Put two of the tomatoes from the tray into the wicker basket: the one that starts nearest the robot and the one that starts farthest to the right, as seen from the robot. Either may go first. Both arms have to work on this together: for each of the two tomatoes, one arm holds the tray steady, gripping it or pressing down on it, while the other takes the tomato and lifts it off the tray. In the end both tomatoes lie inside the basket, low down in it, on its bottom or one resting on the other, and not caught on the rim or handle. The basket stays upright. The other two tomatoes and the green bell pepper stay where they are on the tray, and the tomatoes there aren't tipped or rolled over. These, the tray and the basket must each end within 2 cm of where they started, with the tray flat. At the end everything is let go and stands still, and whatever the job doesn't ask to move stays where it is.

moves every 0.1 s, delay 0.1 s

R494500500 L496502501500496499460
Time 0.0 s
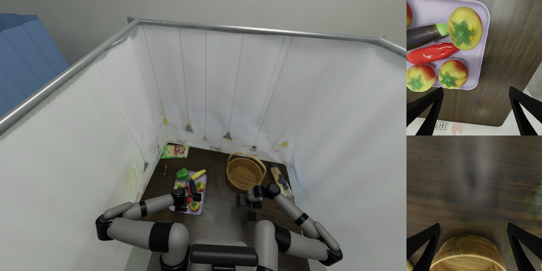C549 R563760341497600497400497506089e620703278 L468761344496600500499500400089e415672292

R487498503 L491505502501492498460
R483499503 L489507503501489497460
R487497505e498491510 L490508499500491498460
R487497505e499486511 L492506500500493498461e501494498
R489494508 L491505500500493499476e502492499
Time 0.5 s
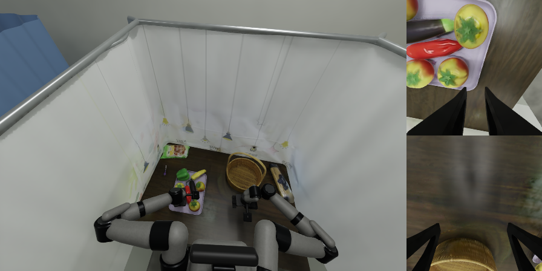C549 R556762340496600496400497505089e619705281 L467762344501600500511500401014e414672291

R488496509 L491503504502494499500
R484499504 L493501506502494499500
R484499504501501500500e495495511 L492503504501494499500
R485499504e496489513 L491505502501493499500
R490494508 L493505500500495499500
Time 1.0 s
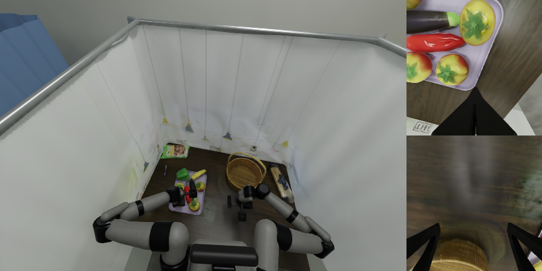C549 R550762340497600496400498506089e617704285 L464763345504600501520501402000e414671291

R491495510 L492504501500495499500e502494500
R486499505 L492504502501494499500e502493500
R483500503e494494513 L492502504502494500500
R484499504e494488514 L496501505502495499500
R485495510 L494503504501495499500
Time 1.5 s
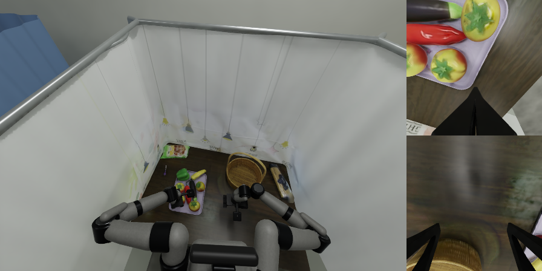C549 R544763341498600495400498506089e615703289 L462765344506600501528499404000e414670290

R485495511503502500500 L493504504501495499500
R483499504e492496513 L492505501500494499500
R488500501e495488512 L493503501501495499500
R489496507 L493503502501495499500
R487495510 L493504501501495499500
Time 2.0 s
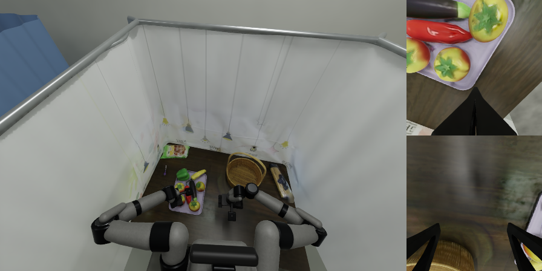C549 R538762342498600497400498508089e612700294 L461766345509600503535499406000e414670289

R483498505e490495514 L493505502501494499500
R483500503e490490515 L492505502500494499500e502497500
R484497508 L492505502500494499500e502496500
R483495510503501500500 L492503503501494500500
R482498505e489493514 L496501504502495499500
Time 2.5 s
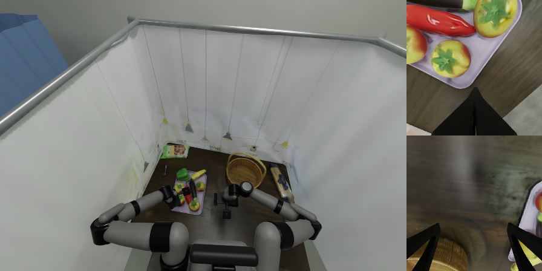C549 R531762344498600498400498508089e609699300 L459768345512599503544497410000e414669289

R488500502e491486513 L495502503501496499500
R488496507 L494502504501496499500
R486496509 L492504502501495500500
R482498505 L492505501501494500500
R484500503e487491514 L493505502501494499500
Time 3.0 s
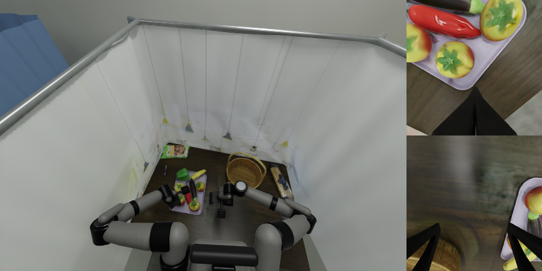C549 R524762345498600499400498509089e605697305 L458768346514599505549498413000e414669288

R484501503e487487515 L492504503501494499500
R483497507502501500500 L491504502500494499500
R481495507 L492504501500494499500
R486497503 L493503502501495500500
R489500502e488490511 L493504501501495500500
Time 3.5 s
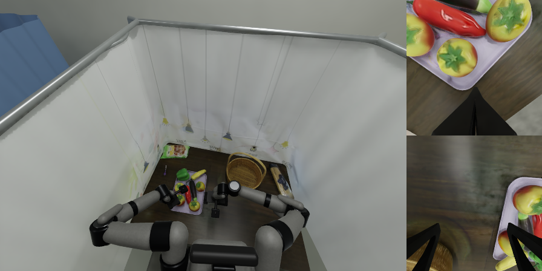C549 R518763346498600499400498509089e600696309 L457769347517598506555496417000e413669288

R487501503e486488512 L493504502501494499500
R482498505 L491505502500494499500
R480497505 L492505502500494499500
R481499504 L492504502501494499500
R483500504500501500500e484493511 L492504501501494499500
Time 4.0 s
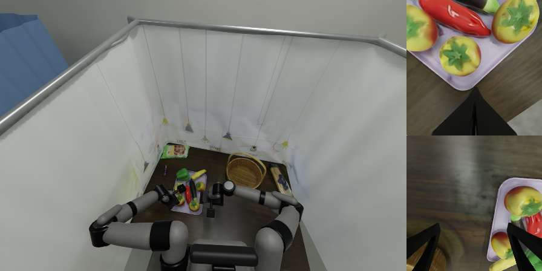C549 R511764347498600499400499509089e595695314 L456771347519598508562494421000e413670287

R483500503e483490512 L491505501501494500500
R487497503 L492504502501495500500
R485497503 L493504501500495500500
R484500503 L492504502500494500500
R482501504e483496509 L492505502501494499500
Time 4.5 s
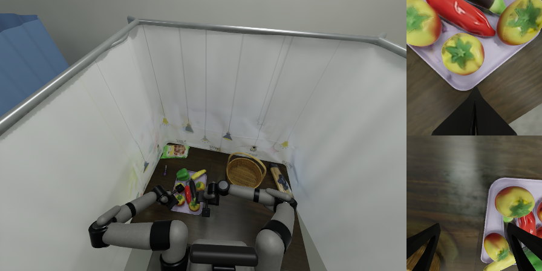C549 R506765347500600499400500510089e590693318 L455772347521597510566493426000e413670287

R481500503501500500500e482494509 L492505502501494499500
R482500503 L491505501500494500500
R481498503 L491505502500494500500
R483501502 L492504502501494499500
R488501501 L493504501501495500500
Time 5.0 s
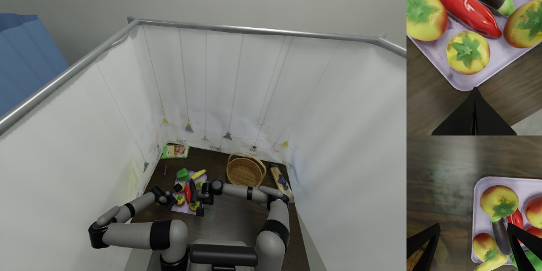C549 R497766349499600500401499510089e582694322 L453774348523597512573491432000e413671287

R488502501e486494506 L492504501500495500500
R488504502e485493506 L493505501500494500500
R486502503 L492505502501494500500
R484500502 L494505501501495499500
R485501502 L492505500500495500500
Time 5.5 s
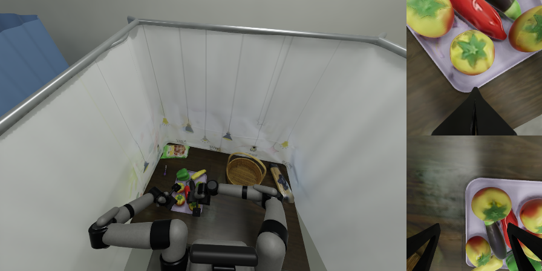C549 R493769349501600499401501510089e577693324 L453775348524596514577490437000e412671286

R488501502500501500500 L492504500500496500500
R489501502e488496504 L493504501500496500500
R490501502e489494504 L493504501500496500500
R491501502 L493504501500496501500
R490499502 L494503501501497501500
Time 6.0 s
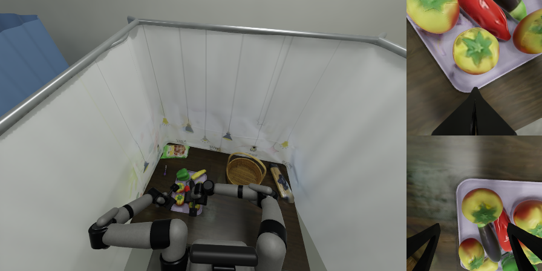C549 R489771350501600499401501511089e572694325 L451776348526596515580488441000e412672286

R491500501 L494503501501497500500
R492500501 L494503500500497500500
R494500501 L493503500500497501500
R496499501 L494504501500496501500
R497499501 L494506501500495500500
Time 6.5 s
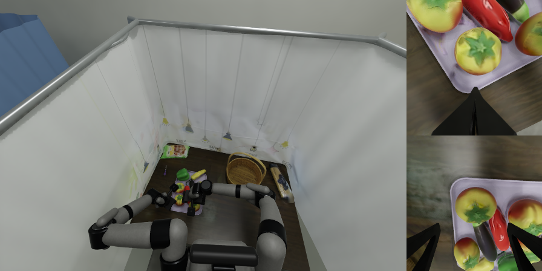C549 R486771350501600499401501511089e570694326 L451777349526595516582487444000e412672286

R497499501e496493502 L494507501500494499500
R497499501e496492502 L494506501500494499500
R498498501 L494506501501495500500
R497497502 L494506501501495500500
L494507500500494499500
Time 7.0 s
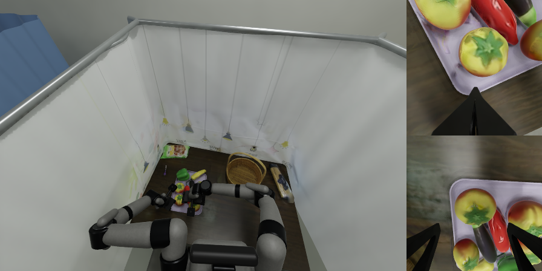C549 R486771350501600499401501510089e569693326 L451779349527594519585485450000e412673286

L493508500500494500500
L494505500500496501500
L495503500
L496502500
L496502500
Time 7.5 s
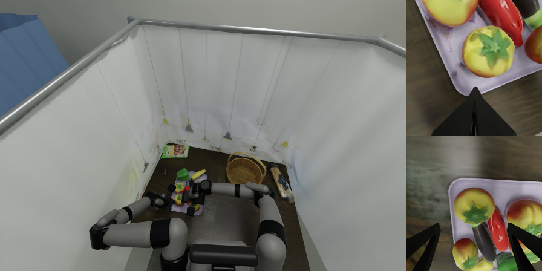C549 R485771350500600499401500511089e569692326 L450780349528594520587484454000e412674286

L495502500
L495502500
L497501500
hold
hold
hold
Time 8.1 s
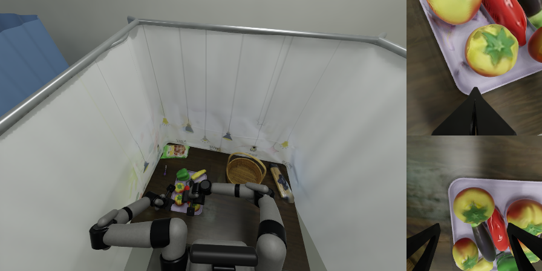C549 R485771350500600499401500511089e569692326 L449781349527594520588485455000e412674286

R500506499 L499505500
R500511498 L499509501
R501514497 L500511500
R501515497 L502509501
R500509498 L501505502
R500508499 L500505502
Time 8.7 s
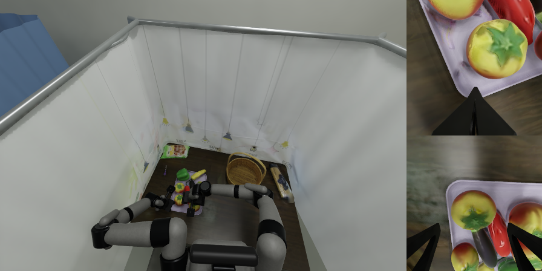C549 R485775350500600499401500511089e568694326 L448784349527594520588484456000e412676287

R500509498 L501506501
R501511498 L500507500
R501511497 L501506500
R500509499 L500505501
R501508498 L501505501
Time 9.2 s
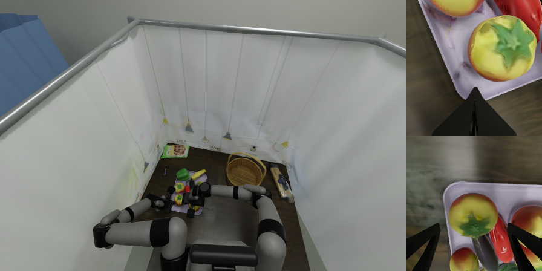C549 R485778350500600499401500512089e567696326 L448787349527594520588484456000e412678288

R501508498 L500505501
R501508498 L501504501
R501507498 L500504501
R501507498 L501504501
R501507498 L500504501
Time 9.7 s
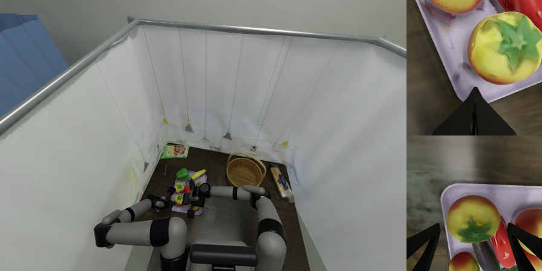C549 R485781350500600499401500512089e566697326 L448789349527594520588484456000e412679288

R501507498 L501503501
R500507498 L500503502
R500507498 L500504502
R501507497 L500504501
R501507497 L502504500
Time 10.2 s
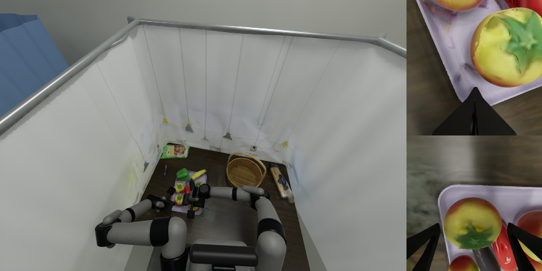C549 R485783351500600500401500513089e566698326 L448791349527594520589484456000e412681289

R501507497 L501503501
R501505498 L501502501
R501503498 L501502500
R500502498 L501502499
R500502498 L501502499
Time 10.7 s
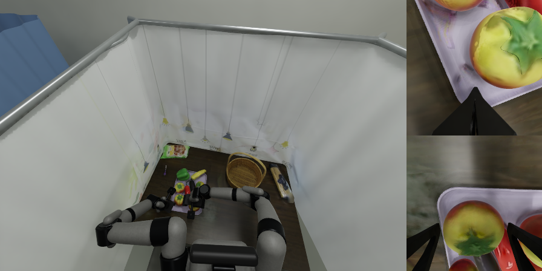C549 R485785350500600499401500512089e566699325 L448791350527594521588485456000e412681289

R500502498 L501502499
R501502498 L501502499
R501501498 L501502499
L501502499
L501502499
L501502499
R500500500501500500460 L501502499
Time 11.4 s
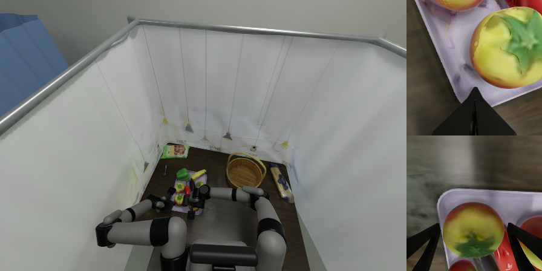C549 R485785350500600500401500512089e565699325 L448791350527594521588485456000e412681289

R500500500501500500460 L501502499
R500500500500500500460 L501502499
R499500500500500500460 L501502499
R500500500500501500460 L501502499
R500500500500501500460 L501502499
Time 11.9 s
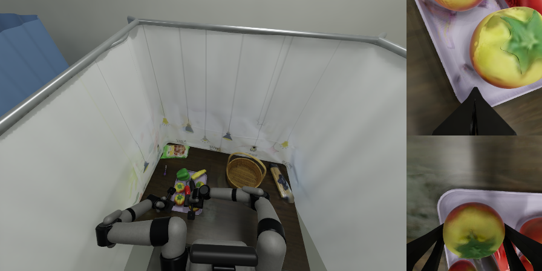C549 R485785350500600500401500511072e565699325 L448791350527594521588485456000e412681289

L501502499
L501502499
L501502499
L501502499
L501502499
L501502499
L501502499
L501502499
R501488500500501500490 L501502499
R503476501500502500490 L501502499
R512461508501509500490 L501502499
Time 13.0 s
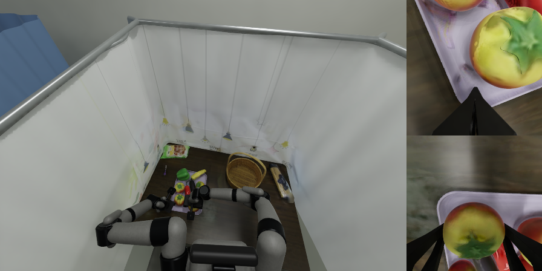C549 R484783348500600499401500512072e567698325 L448791350527594521588485456000e412681289

R523454520503516500490 L501502499
R537458528505520499490 L501502499
R545466529504521498490 L501502499
R537480522502515498490 L501502499
R523489516502509499490 L501502499
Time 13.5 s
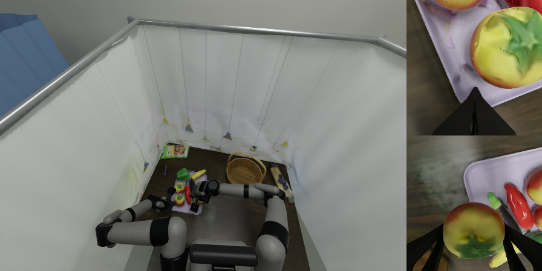C549 R499766356501600503407500538072e579688323 L448791350527594521588485456000e412681289

R513493509502506500490 L501502499
R510493507501505501490 L501502499
R512493509501506500490 L501502499
R515493513502507500490 L501502499
R513491512502506500490 L501502499
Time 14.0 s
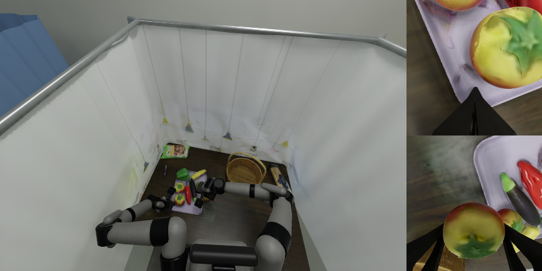C549 R506764359503600505412500548072e584685321 L448791350527594521588485456000e412681289

R508493509501504501490 L501502499
R508493509501505501490 L501502499
R510494509501506501490 L501502499
R512494511502506500490 L501502499
R513493512502506500490 L501502499
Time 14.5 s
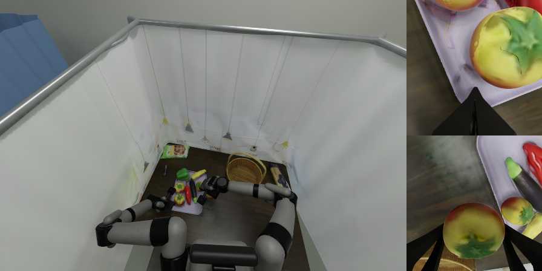C549 R512762361503600505417500555072e587684319 L448791350527594521588485456000e412681289

R512493511502506501490 L501502499
R512493512502507501490 L501502499
R513494512502507501490 L501502499
R513493512502506501490 L501502499
R513494511502506500490 L501502499
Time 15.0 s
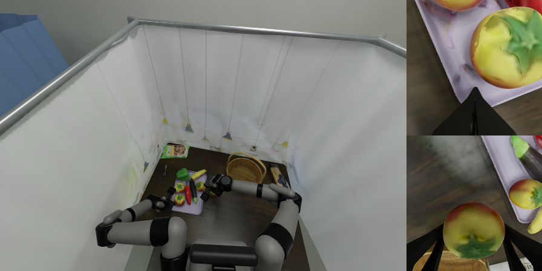C549 R519761365504600506423499563072e591682318 L448791350527594521588485456000e412681289

R513494511502507500490 L501502499
R512494511502507501490 L501502499
R512494512502506501490 L501502499
R513494512502506501490 L501502499
R513495511502506500490 L501502499
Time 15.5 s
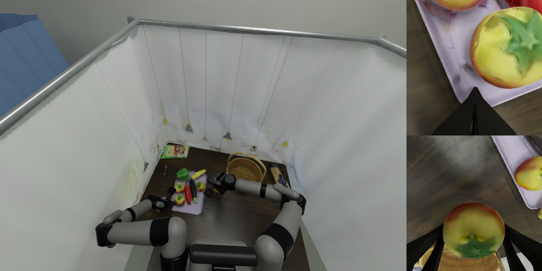C549 R524760368505600508429498570072e593681316 L448791350527594521588485456000e412681289

R513495511502507500490 L501502499
R512495511502507500490 L501502499
R513495512502507501490 L501502499
R514495512502506501490 L501502499
R515495512502507500490 L501502499
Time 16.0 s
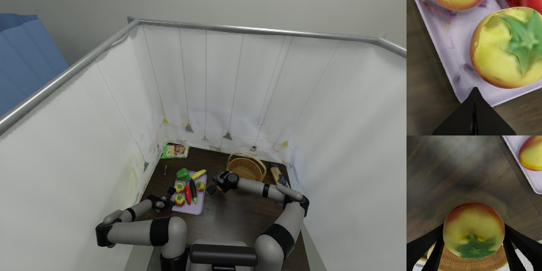C549 R530759371506599509436497577072e595680314 L448791350527594521588485456000e412681289

R515496512502507500490 L501502499
R514496512502506500490 L501502499
R515497513502507500490 L501502499
R515497512502507500490 L501502499
R515497513502507501490 L501502499
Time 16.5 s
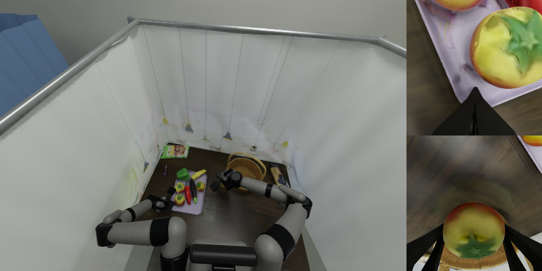C549 R537758375508599510445496583072e597679313 L448791350527594521588485456000e412681289

R516497512502507501490 L501502499
R517498512502508500490 L501502499
R516498511501507500490 L501502499
R515498512501507500490 L501502499
R516499512502507500490 L501502499
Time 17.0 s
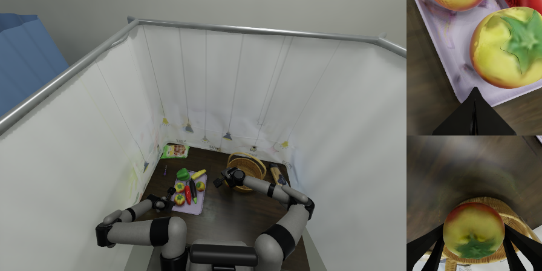C549 R544757378509599511454494589072e599679312 L448791350527594521588485456000e412681289

R515500511502507500490e504506497 L501502499
R515501511502507501490e504506498 L501502499
R516501511501507500490 L501502499
R517501510501506500490 L501502499
R517499512502507500490 L501502499
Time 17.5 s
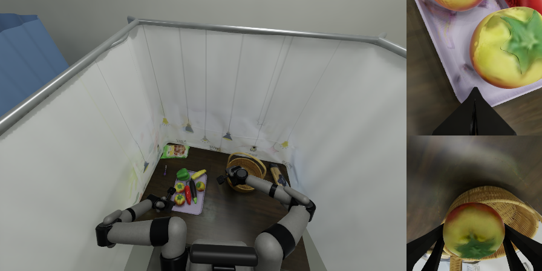C549 R550758382510599512463493593072e600680311 L448791350527594521588485456000e412681289

R516500511502507500490 L501502499
R512500509501505500490 L501502499
R511501508501505500490 L501502499
R512502509501506500490 L501502499
R514504511502506500490 L501502499
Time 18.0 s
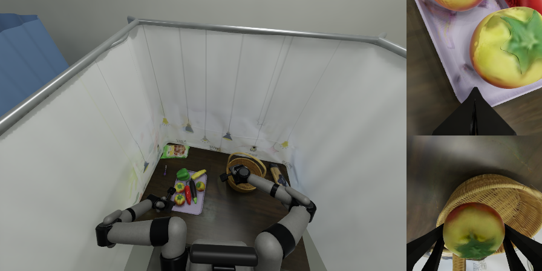C549 R556759384512599512471492595072e600681310 L448791350527594521588485456000e412681289

R514505511502506501490 L501502499
R514504510502506501490 L501502499
R515504510501507500490 L501502499
R515504510501507500490 L501502499
R513503510501506500490 L501502499
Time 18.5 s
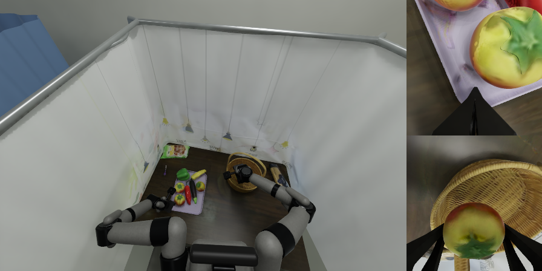C549 R563763387513598512481490598072e601683310 L448791350527594521588485456000e412681289

R510505508502505500490 L501502499
R510507509502505500490 L501502499
R510509508502505501490 L501502499
R511509509502506501490 L501502499
R511508509502506500490 L501502499
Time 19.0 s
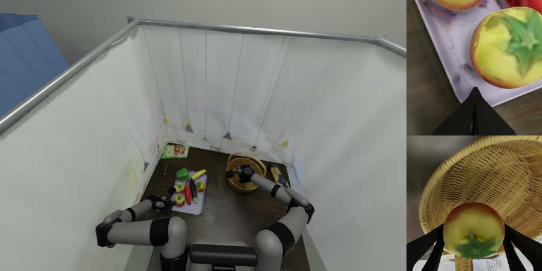C549 R568767390514598513489489599072e600686311 L448791350527594521588485456000e412681289

R511508509501506500490 L501502499
R510508509501505500490 L501502499
R510508509502505500490 L501502499
R507505507502504500490 L501502499
R506506506 L501502499
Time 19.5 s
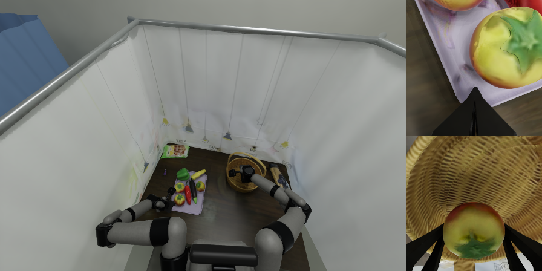C549 R573772391515598512497488599072e599689311 L448791350527594521588485456000e412681289

R506506507 L501502499
R507507507 L501502499
R505507506 L501502499
R504505506 L501502499
R504504506501501500490 L501502499
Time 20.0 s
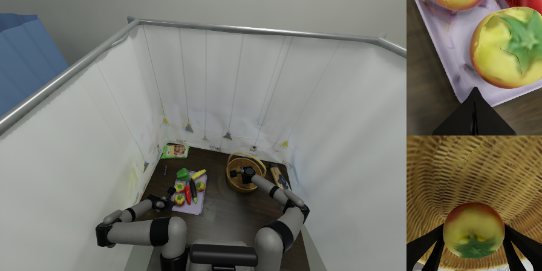C549 R575776392516598512499488599072e599692312 L448791350527594521588485456000e412681289

R504504506 L501502499
R503504506e500508500 L501502499
R503503506e500508499 L501502499
R503503503 L501502499
R502504502 L501502499
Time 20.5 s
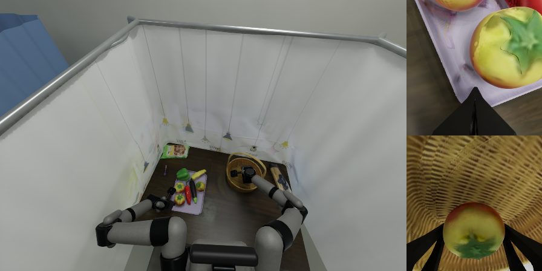C549 R577779394516598513500487599072e598695312 L448791350527594521588485456000e412681289

R503502504 L501502499
R504502505 L501502499
R504502504 L501502499
R504502504501501500490 L501502499
R503503504 L501502499
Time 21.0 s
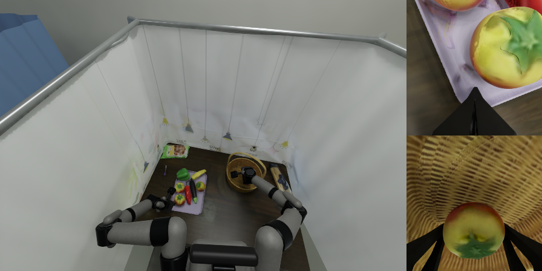C549 R577781393516598512500488599072e598696312 L448791350527594521588485456000e412681289

R504502506 L501502499
R504502505 L501502499
R504502505 L501502499
R502500505 L501502499
R502498505 L501502499
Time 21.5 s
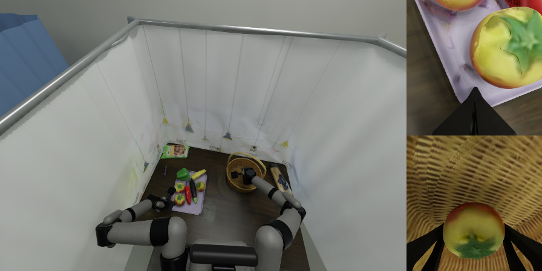C549 R578783394516598512501488599072e598697312 L448791350527594521588485456000e412681289

R501497505 L501502499
R502497505 L501502499
R502497505 L501502499
R502497504 L501502499
R502498503 L501502499
L501502499
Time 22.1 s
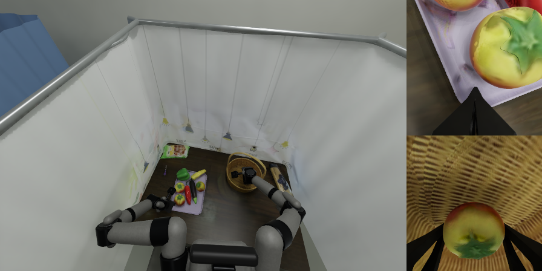C549 R578783394516598512501487599072e597698312 L448791350527594521588485456000e412681289

L501502499
L501502499
L501502499
L501502498
R500500500500500500514 L501502499
R500500500500501500514 L501502499
R500500500500501500513 L501502499
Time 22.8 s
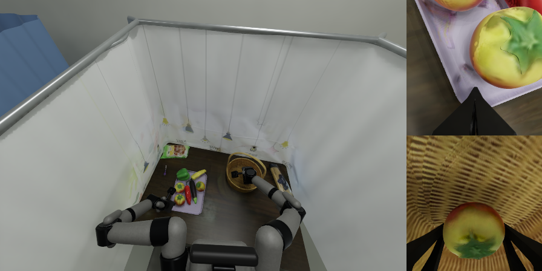C549 R579783395516598513501487599076e597698312 L448791350527594521588485456000e412681289

L501502499
L501502499
L501502499
L501502499
R497490498 L501502499
R494481497 L501502499
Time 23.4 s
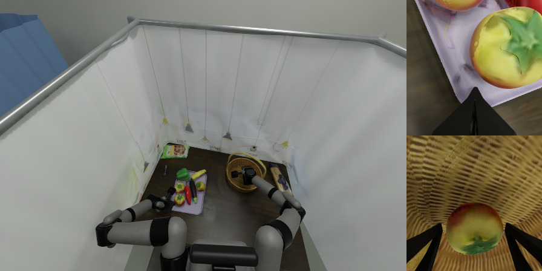C549 R578782395516598513501487599084e597697312 L448791350527594521588485456000e412681289

R480469495 L501502499
R473464492499499501500 L501502499
R475475491499498502500 L501502499
R482486494 L501502499
R489494493498499501500 L501502499
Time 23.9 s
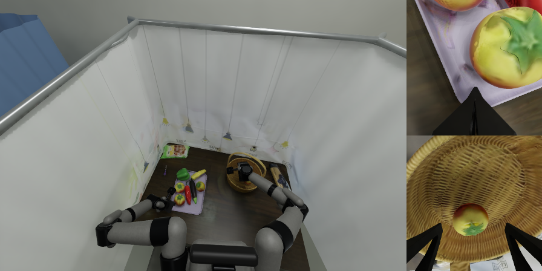C549 R568768395514598516500484599084e598691313 L448791350527594521588485456000e412681289

R487498491496499501500 L501502498
R484495492497498502500 L501502499
R485494494 L501502499
R483493494 L501502499
R486495494498499501500 L501502499
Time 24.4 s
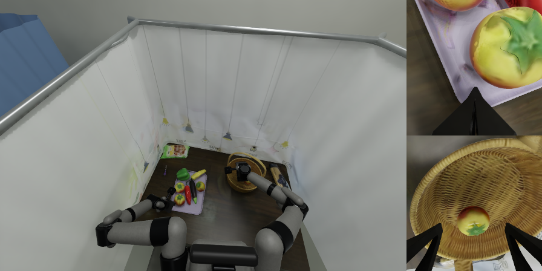C549 R564766393512598513500487599084e597690313 L448791350527594521588485456000e412681289

R484496493498498502500 L501502499
R484497493498498502500 L501502499
R482497493498498502500 L501502499
R481497493497498502500 L501502499
R481497493497498502500 L501502499
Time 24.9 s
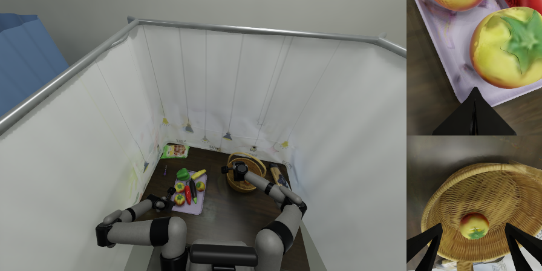C549 R558764392510599512499488599084e596689315 L448791350527594521588485456000e412681289

R482497493498498502500 L501502499
R483498492498498502500 L501502499
R485499492498499502500 L501502499
R484499493498499501500 L501502499
R483500493498498501500 L501502499
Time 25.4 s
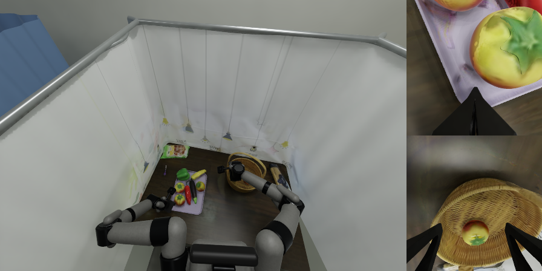C549 R552762391507599511498489599084e594690316 L448791350527594521588485456000e412681289

R481500493498498502500e495506503 L501502499
R483500493497498502500 L501502499
R482500493498498502500 L501502498
R483499494498498502500 L501502499
R483499494 L501502499
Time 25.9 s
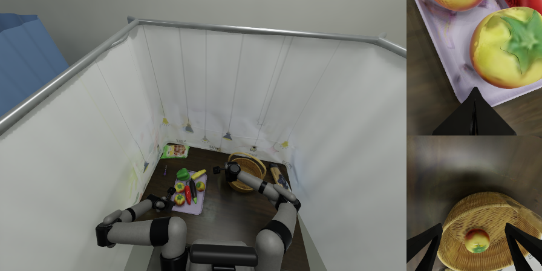C549 R543761390504600509496491600084e591691318 L448791350527594521588485456000e412681289

R485499494498499502500 L501502498
R485500495 L501502499
R485501494498499502500 L501502499
R483501493498498502500 L501502498
R483502493498498502500 L501502499
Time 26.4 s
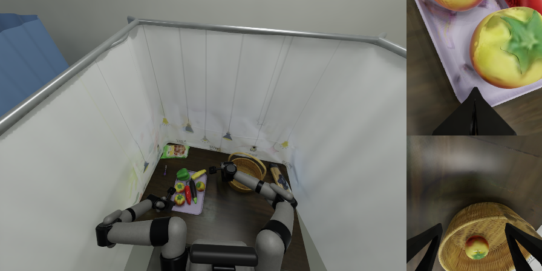C549 R536761389501600509495491599084e589692319 L448791350527594521588485456000e412681289

R484502493498499502500 L501502499
R483502493497499502500 L501502499
R484503493497499502500 L501502499
R487503494 L501502499
R487503494498499501500 L501502499
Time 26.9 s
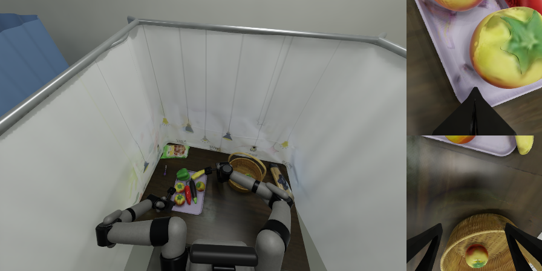C549 R529761388498600507493493599084e585693321 L448791350527594521588485456000e412681289

R486504494498499501500 L501502499
R484504494498499502500 L501502499
R484504494497499502500 L501502499
R485505494497499502500 L501502498
R485504493498499502500 L501502499
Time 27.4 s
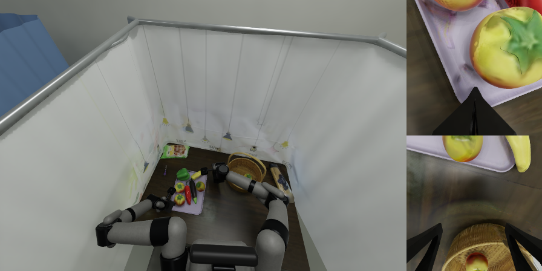C549 R522761387495600506492494599084e582695322 L448791350527594521588485456000e412681289

R484504493498498502500 L501502499
R487503494 L501502499
R487504495 L501502499
R486505495498499501500 L501502499
R484506494498499502500 L501502498
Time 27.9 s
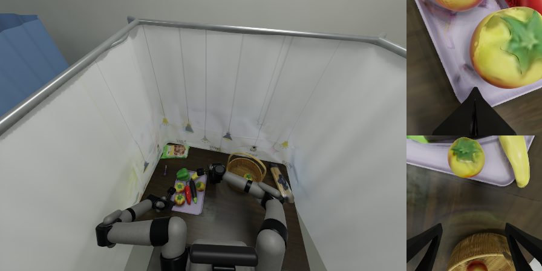C549 R516762386492600505490495599084e579696324 L448791350527594521588485456000e412681289

R484506494498499502500 L501502498
R485506494 L501502499
R485506495498499501500 L501502499
R485505496499498502500 L501502499
R487505496 L501502499
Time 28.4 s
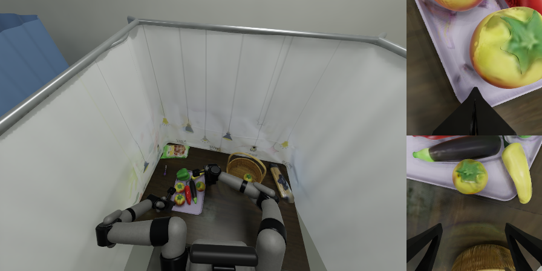C549 R508764384490599502490497599084e574699325 L448791350527594521588485456000e412681289

R490506496 L501502499
R491507497 L501502498
R491507497499499501500 L501502499
R492508496 L501502499
R493507497 L501502499
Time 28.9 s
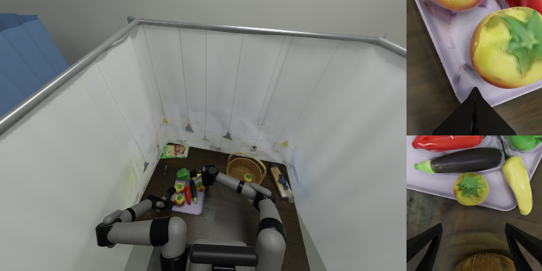C549 R503767383488599501489498599084e570701325 L448791350527594521588485456000e412681289

R493506497 L501502498
R493505497 L501502498
R495506497 L501502499
R496506497 L501502499
R496506497 L501502499
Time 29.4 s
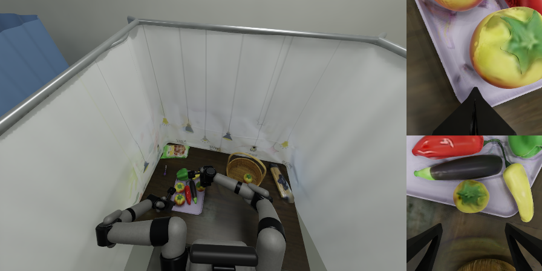C549 R500768383487599501489498599084e568702326 L448791350527594521588485456000e412681289

R495505497 L501502498
R495505496499499500500 L501502498
R495505497 L501502499
R496506497 L501502499
R496505497500499501500 L501502498
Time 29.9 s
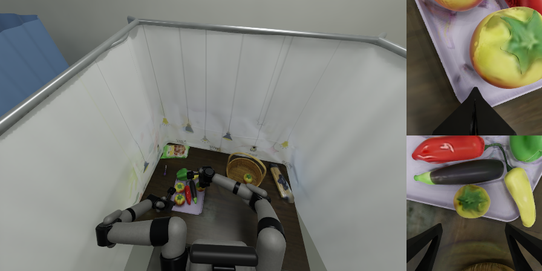C549 R498770383487599500489499599084e566703326 L448791350527594521588485456000e412681289

R495504497 L501502498
R495504497 L501502499
R494504497 L501502499
R496503498 L501502499
R499503498 L501502499
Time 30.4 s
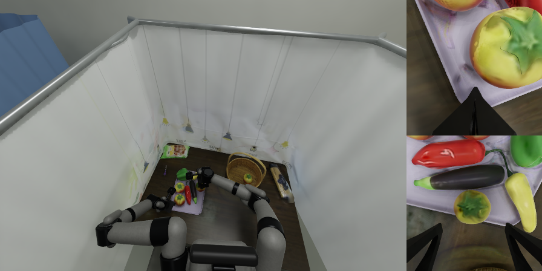C549 R496771382486599500489498599084e565704326 L448791350527594521588485456000e412681289

R500502499 L501502499
R500502499 L501502499
R500502499 L501502498
L501502499
L501502498
L501502498
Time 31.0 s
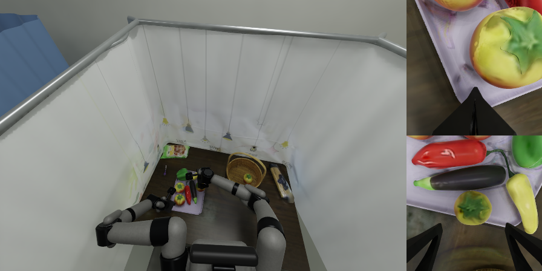C549 R496772382486599500488499599084e565705326 L448791350527594521588485456000e412681289

L501502498
R499506499500499500506 L501502499
R499511499500499500506 L501502499
R499514498 L501502498
R500512499 L501502498
R499506499 L501502498
R499505499 L501502499
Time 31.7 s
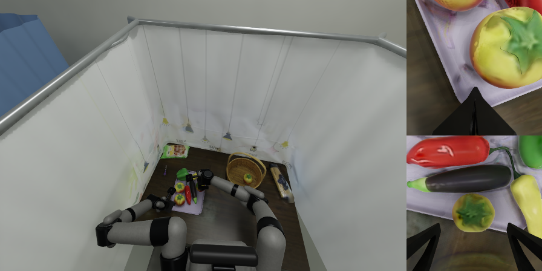C549 R496776382486599500487499599089e564707325 L448791350527594521588485456000e412681289

R498506500 L501502499
R499509500 L501502498
R499508500 L501502498
R499507500 L501502499
R498505500 L501502499
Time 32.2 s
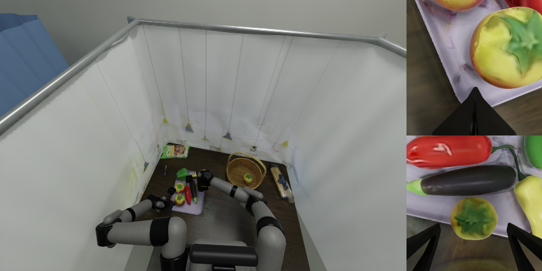C549 R496780382486599500487499599089e563709324 L448791350527594521588485456000e412681289

R498505500 L501502498
R499504500 L501502498
R499504500 L501502498
R499504500 L501502499
R499505500 L501502499
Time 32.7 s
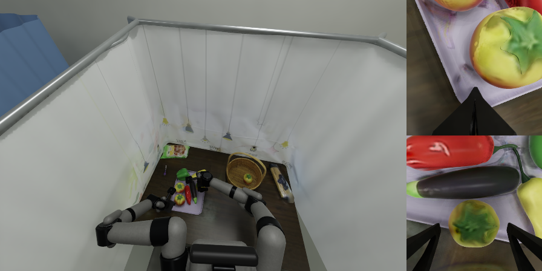C549 R495783382486599500487499599089e562710324 L448791350527594521588485456000e412681289

R499505500 L501502498
R499504500 L501502498
R499504501 L501502498
R499504501 L501502499
R499504501 L501502499
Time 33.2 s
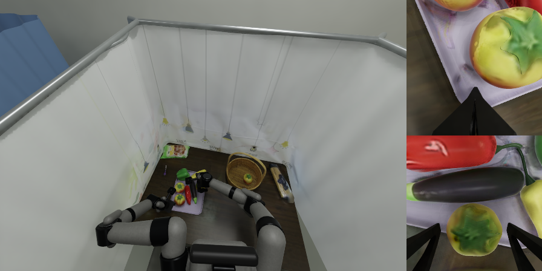C549 R495785382486599500487499599089e561711324 L448791350527594521588485456000e412681289

R500503501 L501502498
L501502499
L501502499
L501502499
L501502499
L501502498
L501502498
L501502498
L501502499
R500500500500500500460 L501502499
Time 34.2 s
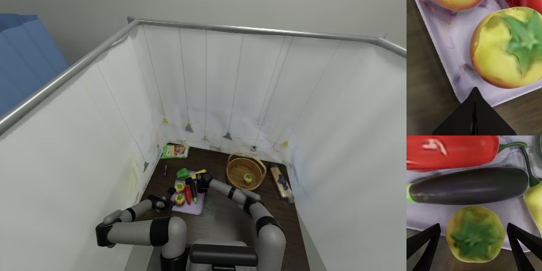C549 R495786381486599499487499599089e561712324 L448791350527594521588485456000e412681289

R500499500500500500460 L501502498
R500500500500500500460 L501502499
R500499500500500500460 L501502498
R500499500500500500460 L501502498
R500500500500500500460 L501502498
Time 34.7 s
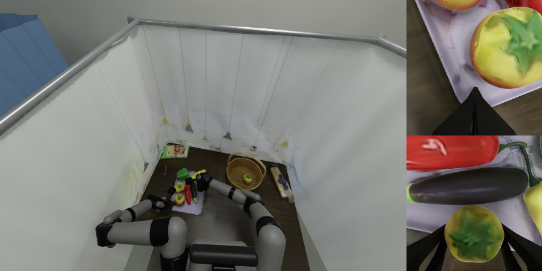C549 R495786381486599499487499599064e561711324 L448791350527594521588485456000e412681289

L501502499
L501502499
L501502498
L501502498
L501502498
L501502499
L501502498
L501502498
R500494500 L501502498
R501488500 L501502498
R500484499 L501502499
R502483500 L501502499
R503491499 L501502499
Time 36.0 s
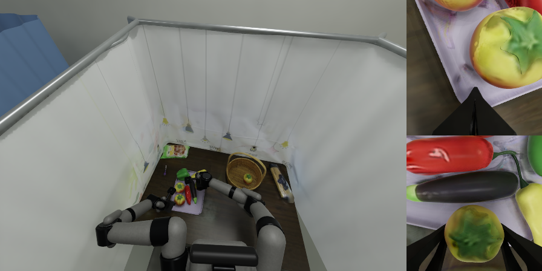C549 R494783382486599501486497599064e561710324 L448791350527594521588485456000e412681289

R504491499 L501502498
R506489498 L501502498
R507485500500500499490 L501502499
R508485500 L501502499
R507486500 L501502498
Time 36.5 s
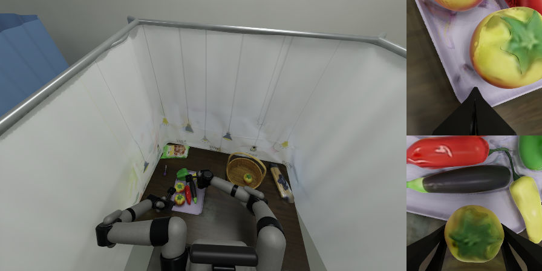C549 R496777382486599501486497599064e564708325 L448791350527594521588485456000e412681289

R508487499500500499490 L501502498
R508486499 L501502498
R506490499 L501502499
R507493499 L501502498
R511493499499501499490 L501502498
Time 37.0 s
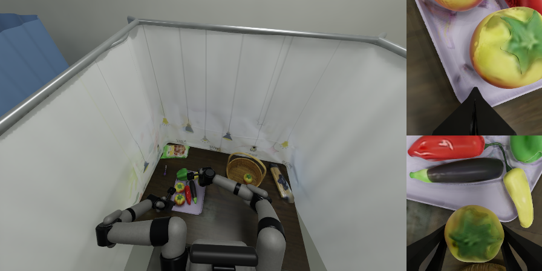C549 R499770383487599503486496599064e568704325 L448791350527594521588485456000e412681289

R513491500 L501502498
R513490501500500499490 L501502499
R513490500 L501502499
R513490500500500499490 L501502498
R513491500 L501502498
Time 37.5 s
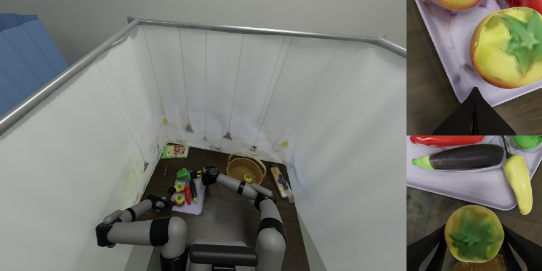C549 R505767383489599503486495599064e572701325 L448791350527594521588485456000e412681289

R513491500 L501502498
R509494500 L501502499
R510494502500501499490 L501502498
R511494501 L501502498
R514494500501500499490 L501502498
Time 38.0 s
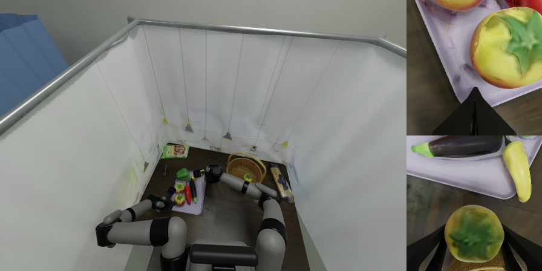C549 R510764384490599504487495599064e577699324 L448791350527594521588485456000e412681289

R516495501 L501502499
R515495502 L501502499
R514494502 L501502498
R514493502500500500490 L501502498
R514493501 L501502498
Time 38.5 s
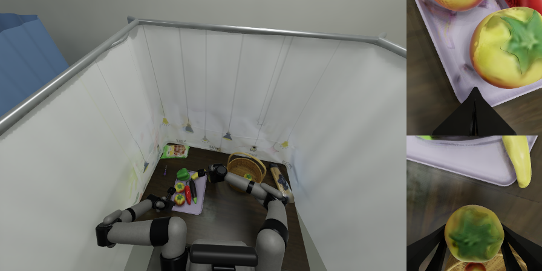C549 R517762385491599505487493599064e582696322 L448791350527594521588485456000e412681289

R509495500 L501502498
R510496500500500499490 L501502499
R511497500 L501502498
R515497501 L501502498
R516497501500500500490 L501502498
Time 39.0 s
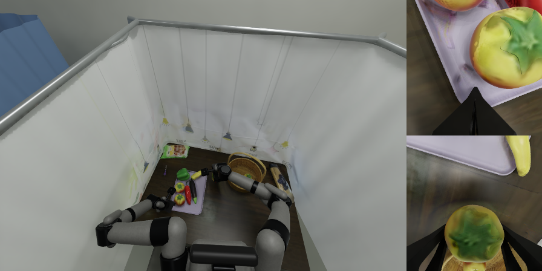C549 R523760386492599507487492599064e585695321 L448791350527594521588485456000e412681289

R515496502 L501502499
R514496501501500500490 L501502499
R515497501 L501502498
R515497502500500499490 L501502498
R510497502 L501502498
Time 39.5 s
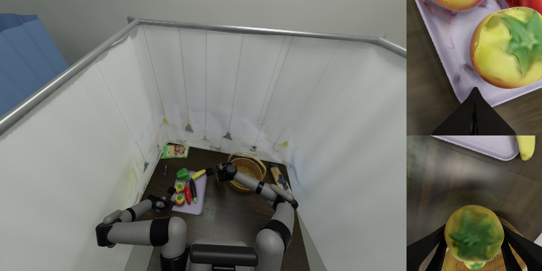C549 R531759386494600507487492599064e590693318 L448791350527594521588485456000e412681289

R509497502 L501502498
R512498502501499500490 L501502498
R516498503 L501502499
R516499502 L501502498
R515498503501501500490 L501502498
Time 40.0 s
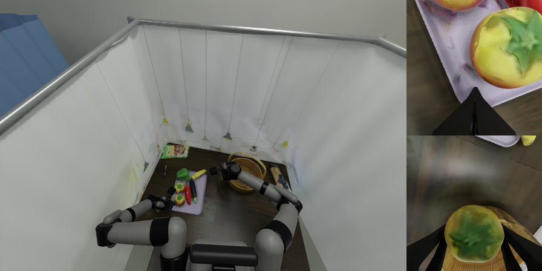C549 R537758388495600508486491599064e594691316 L448791350527594521588485456000e412681289

R514498502 L501502498
R513499502 L501502499
R514499503501500500490 L501502499
R510499501 L501502498
R509502501 L501502498
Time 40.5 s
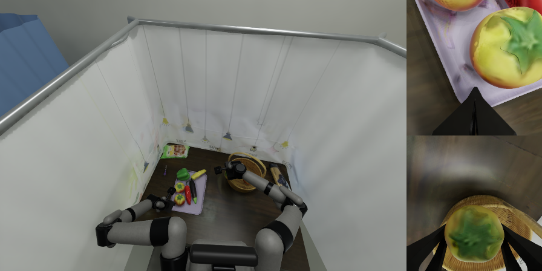C549 R544758389496599510486489598064e597690314 L448791350527594521588485456000e412681289

R509503503 L501502498
R513505504501500500490 L501502499
R516507504 L501502499
R517507504 L501502498
R516506505500501499490 L501502498
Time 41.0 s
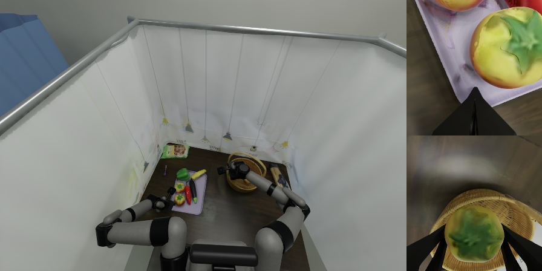C549 R549759390496599511485488598064e599690312 L448791350527594521588485456000e412681289

R516506505 L501502498
R515506505501500499490 L501502498
R511504503 L501502499
R509506504 L501500499
R507510505 L501499498
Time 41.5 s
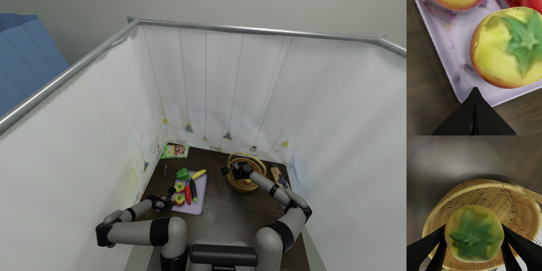C549 R555762391497599512485488598064e600691311 L448791350527594521588485456000e412681289

R509513506 L501497498
R508514505501501500490 L501496499
R506512506 L501495500
R506512506 L501494499
R507513506501500499490 L501493499
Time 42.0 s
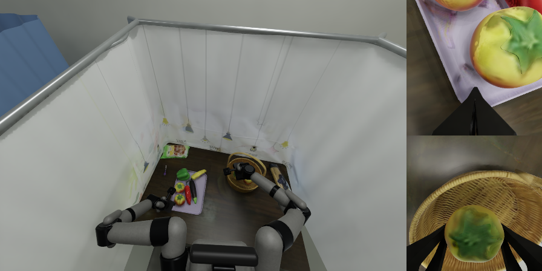C549 R559768394498599513486487598064e600693311 L448791350526594521588485456000e412681289

R506512505 L502492501
R503508503 L503494500
R502508503 L503493499
R501508505 L503492499
R500510504 L502491499
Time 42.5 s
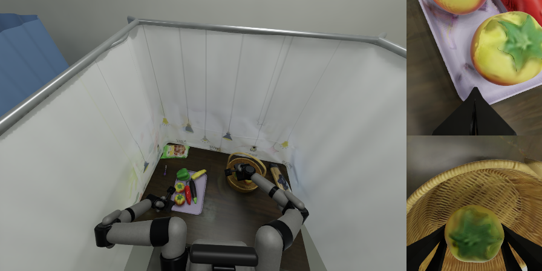C549 R562773396499599514486486598064e599696311 L448789350526594521588485456000e412680288

R500510503 L503492499
R500508504 L503493498
R501507504 L503494498
R500507503 L503494498
R500506503 L503495498
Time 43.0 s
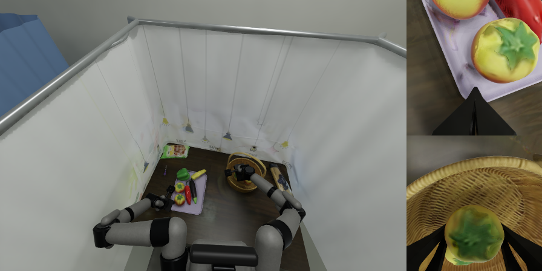C549 R562777397499599514485486598064e597698312 L448787351526594522588486456000e412678288

R500506503 L503495498
R500504503 L503495498
R500504502 L503495497
R501505502 L504495497
R501505503 L504495497
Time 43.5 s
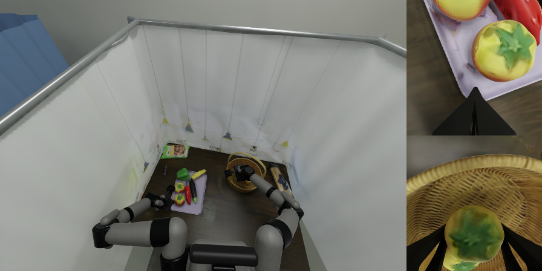C549 R563780398499599514485486598064e596700313 L447785351526594522588486456000e412677287

R501505503 L504495498
R500504503 L503495498
R500504502 L503495498
R501505502 L503495497
R501505502 L504495497
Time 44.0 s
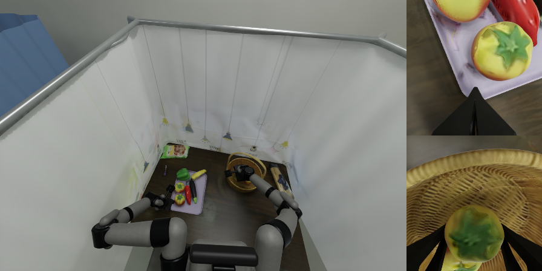C549 R563782398499599514485486598064e595701313 L447784351526594522589486456000e412676287

R500505502 L504496497
R500502502 L503497497
L503497497
L504497497
L503498499
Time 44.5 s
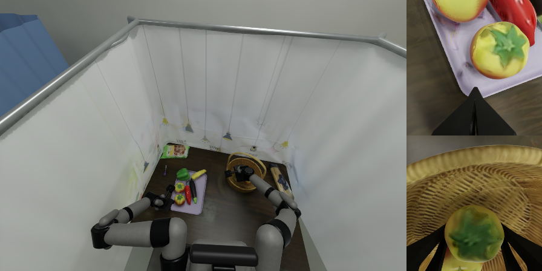C549 R563783399499599514485486598064e595702313 L448783350526594521588486456000e412676287

hold
hold
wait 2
R500500500500500500518 L499494499500500500540
R500500500500500500518 L497488499500500500540
R499500500500500500516 L497490500500500500540
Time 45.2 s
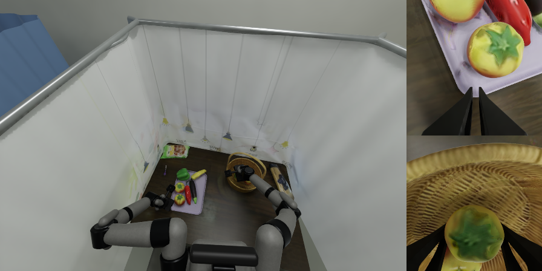C549 R563783399499599514486486598071e595702313 L448782350526594521588485455018e412675286

R500491497 L497490501500500499540
R500482494 L499488500500500499540
R498468487 L496480500500500500535
R501459483 L495475500500500500518
R501453478 L494471500501500500507
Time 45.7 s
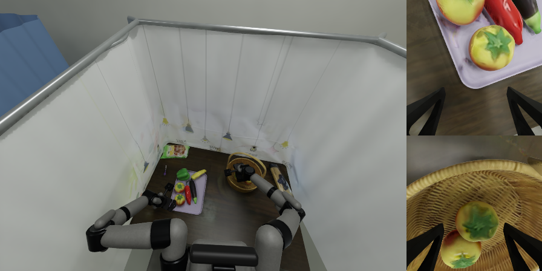C549 R561775397498599515485485598079e598698311 L447775349527594520588485455086e412669283

R502451476 L493468501
R502450474 L492468500
R502450474 L492468500
R503471482 L495480501
R503492492e504497495 L498491504
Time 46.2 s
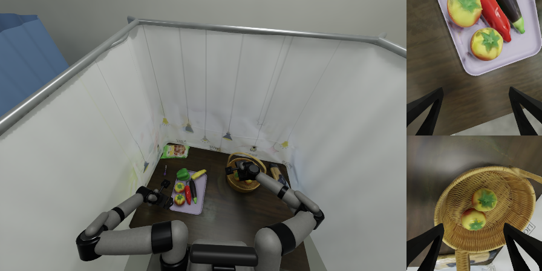C549 R560750387498599516485483597079e607684305 L443761348526594520588485456089e413660277

R503505494e502505498 L500498502
R500506493
R499500497 L501499502
R500498499 L501499502
R500499498 L500499502
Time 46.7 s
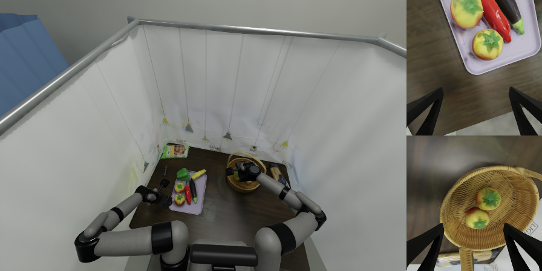C549 R561751385498599514485486598079e608683304 L443760348526594521588485456089e413659276

hold
hold
hold
hold
hold
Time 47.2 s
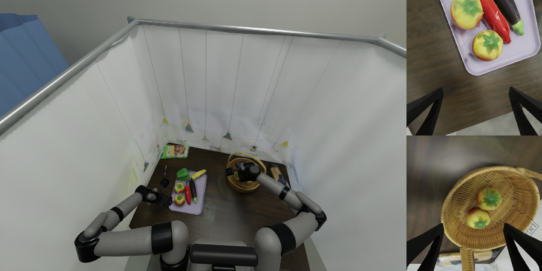C549 R561751385498599514485486598079e608683304 L443759348526594521588485456089e413659276

hold
hold
hold
hold
hold
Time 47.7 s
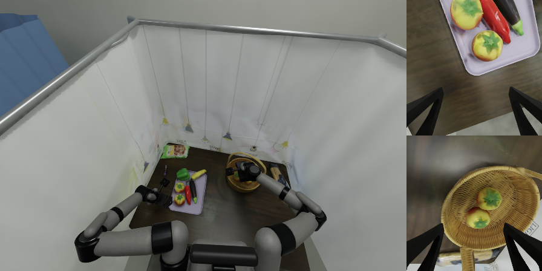C549 R561751385498599514485486598079e608683304 L443759348526594521588485455089e413659276

hold
hold
hold
hold
hold
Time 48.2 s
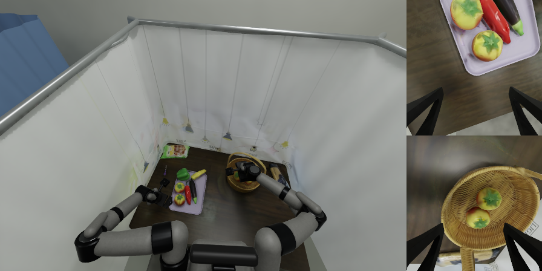C549 R561751385498599514485486598079e608683304 L443759348526594521588485455089e413659276

done
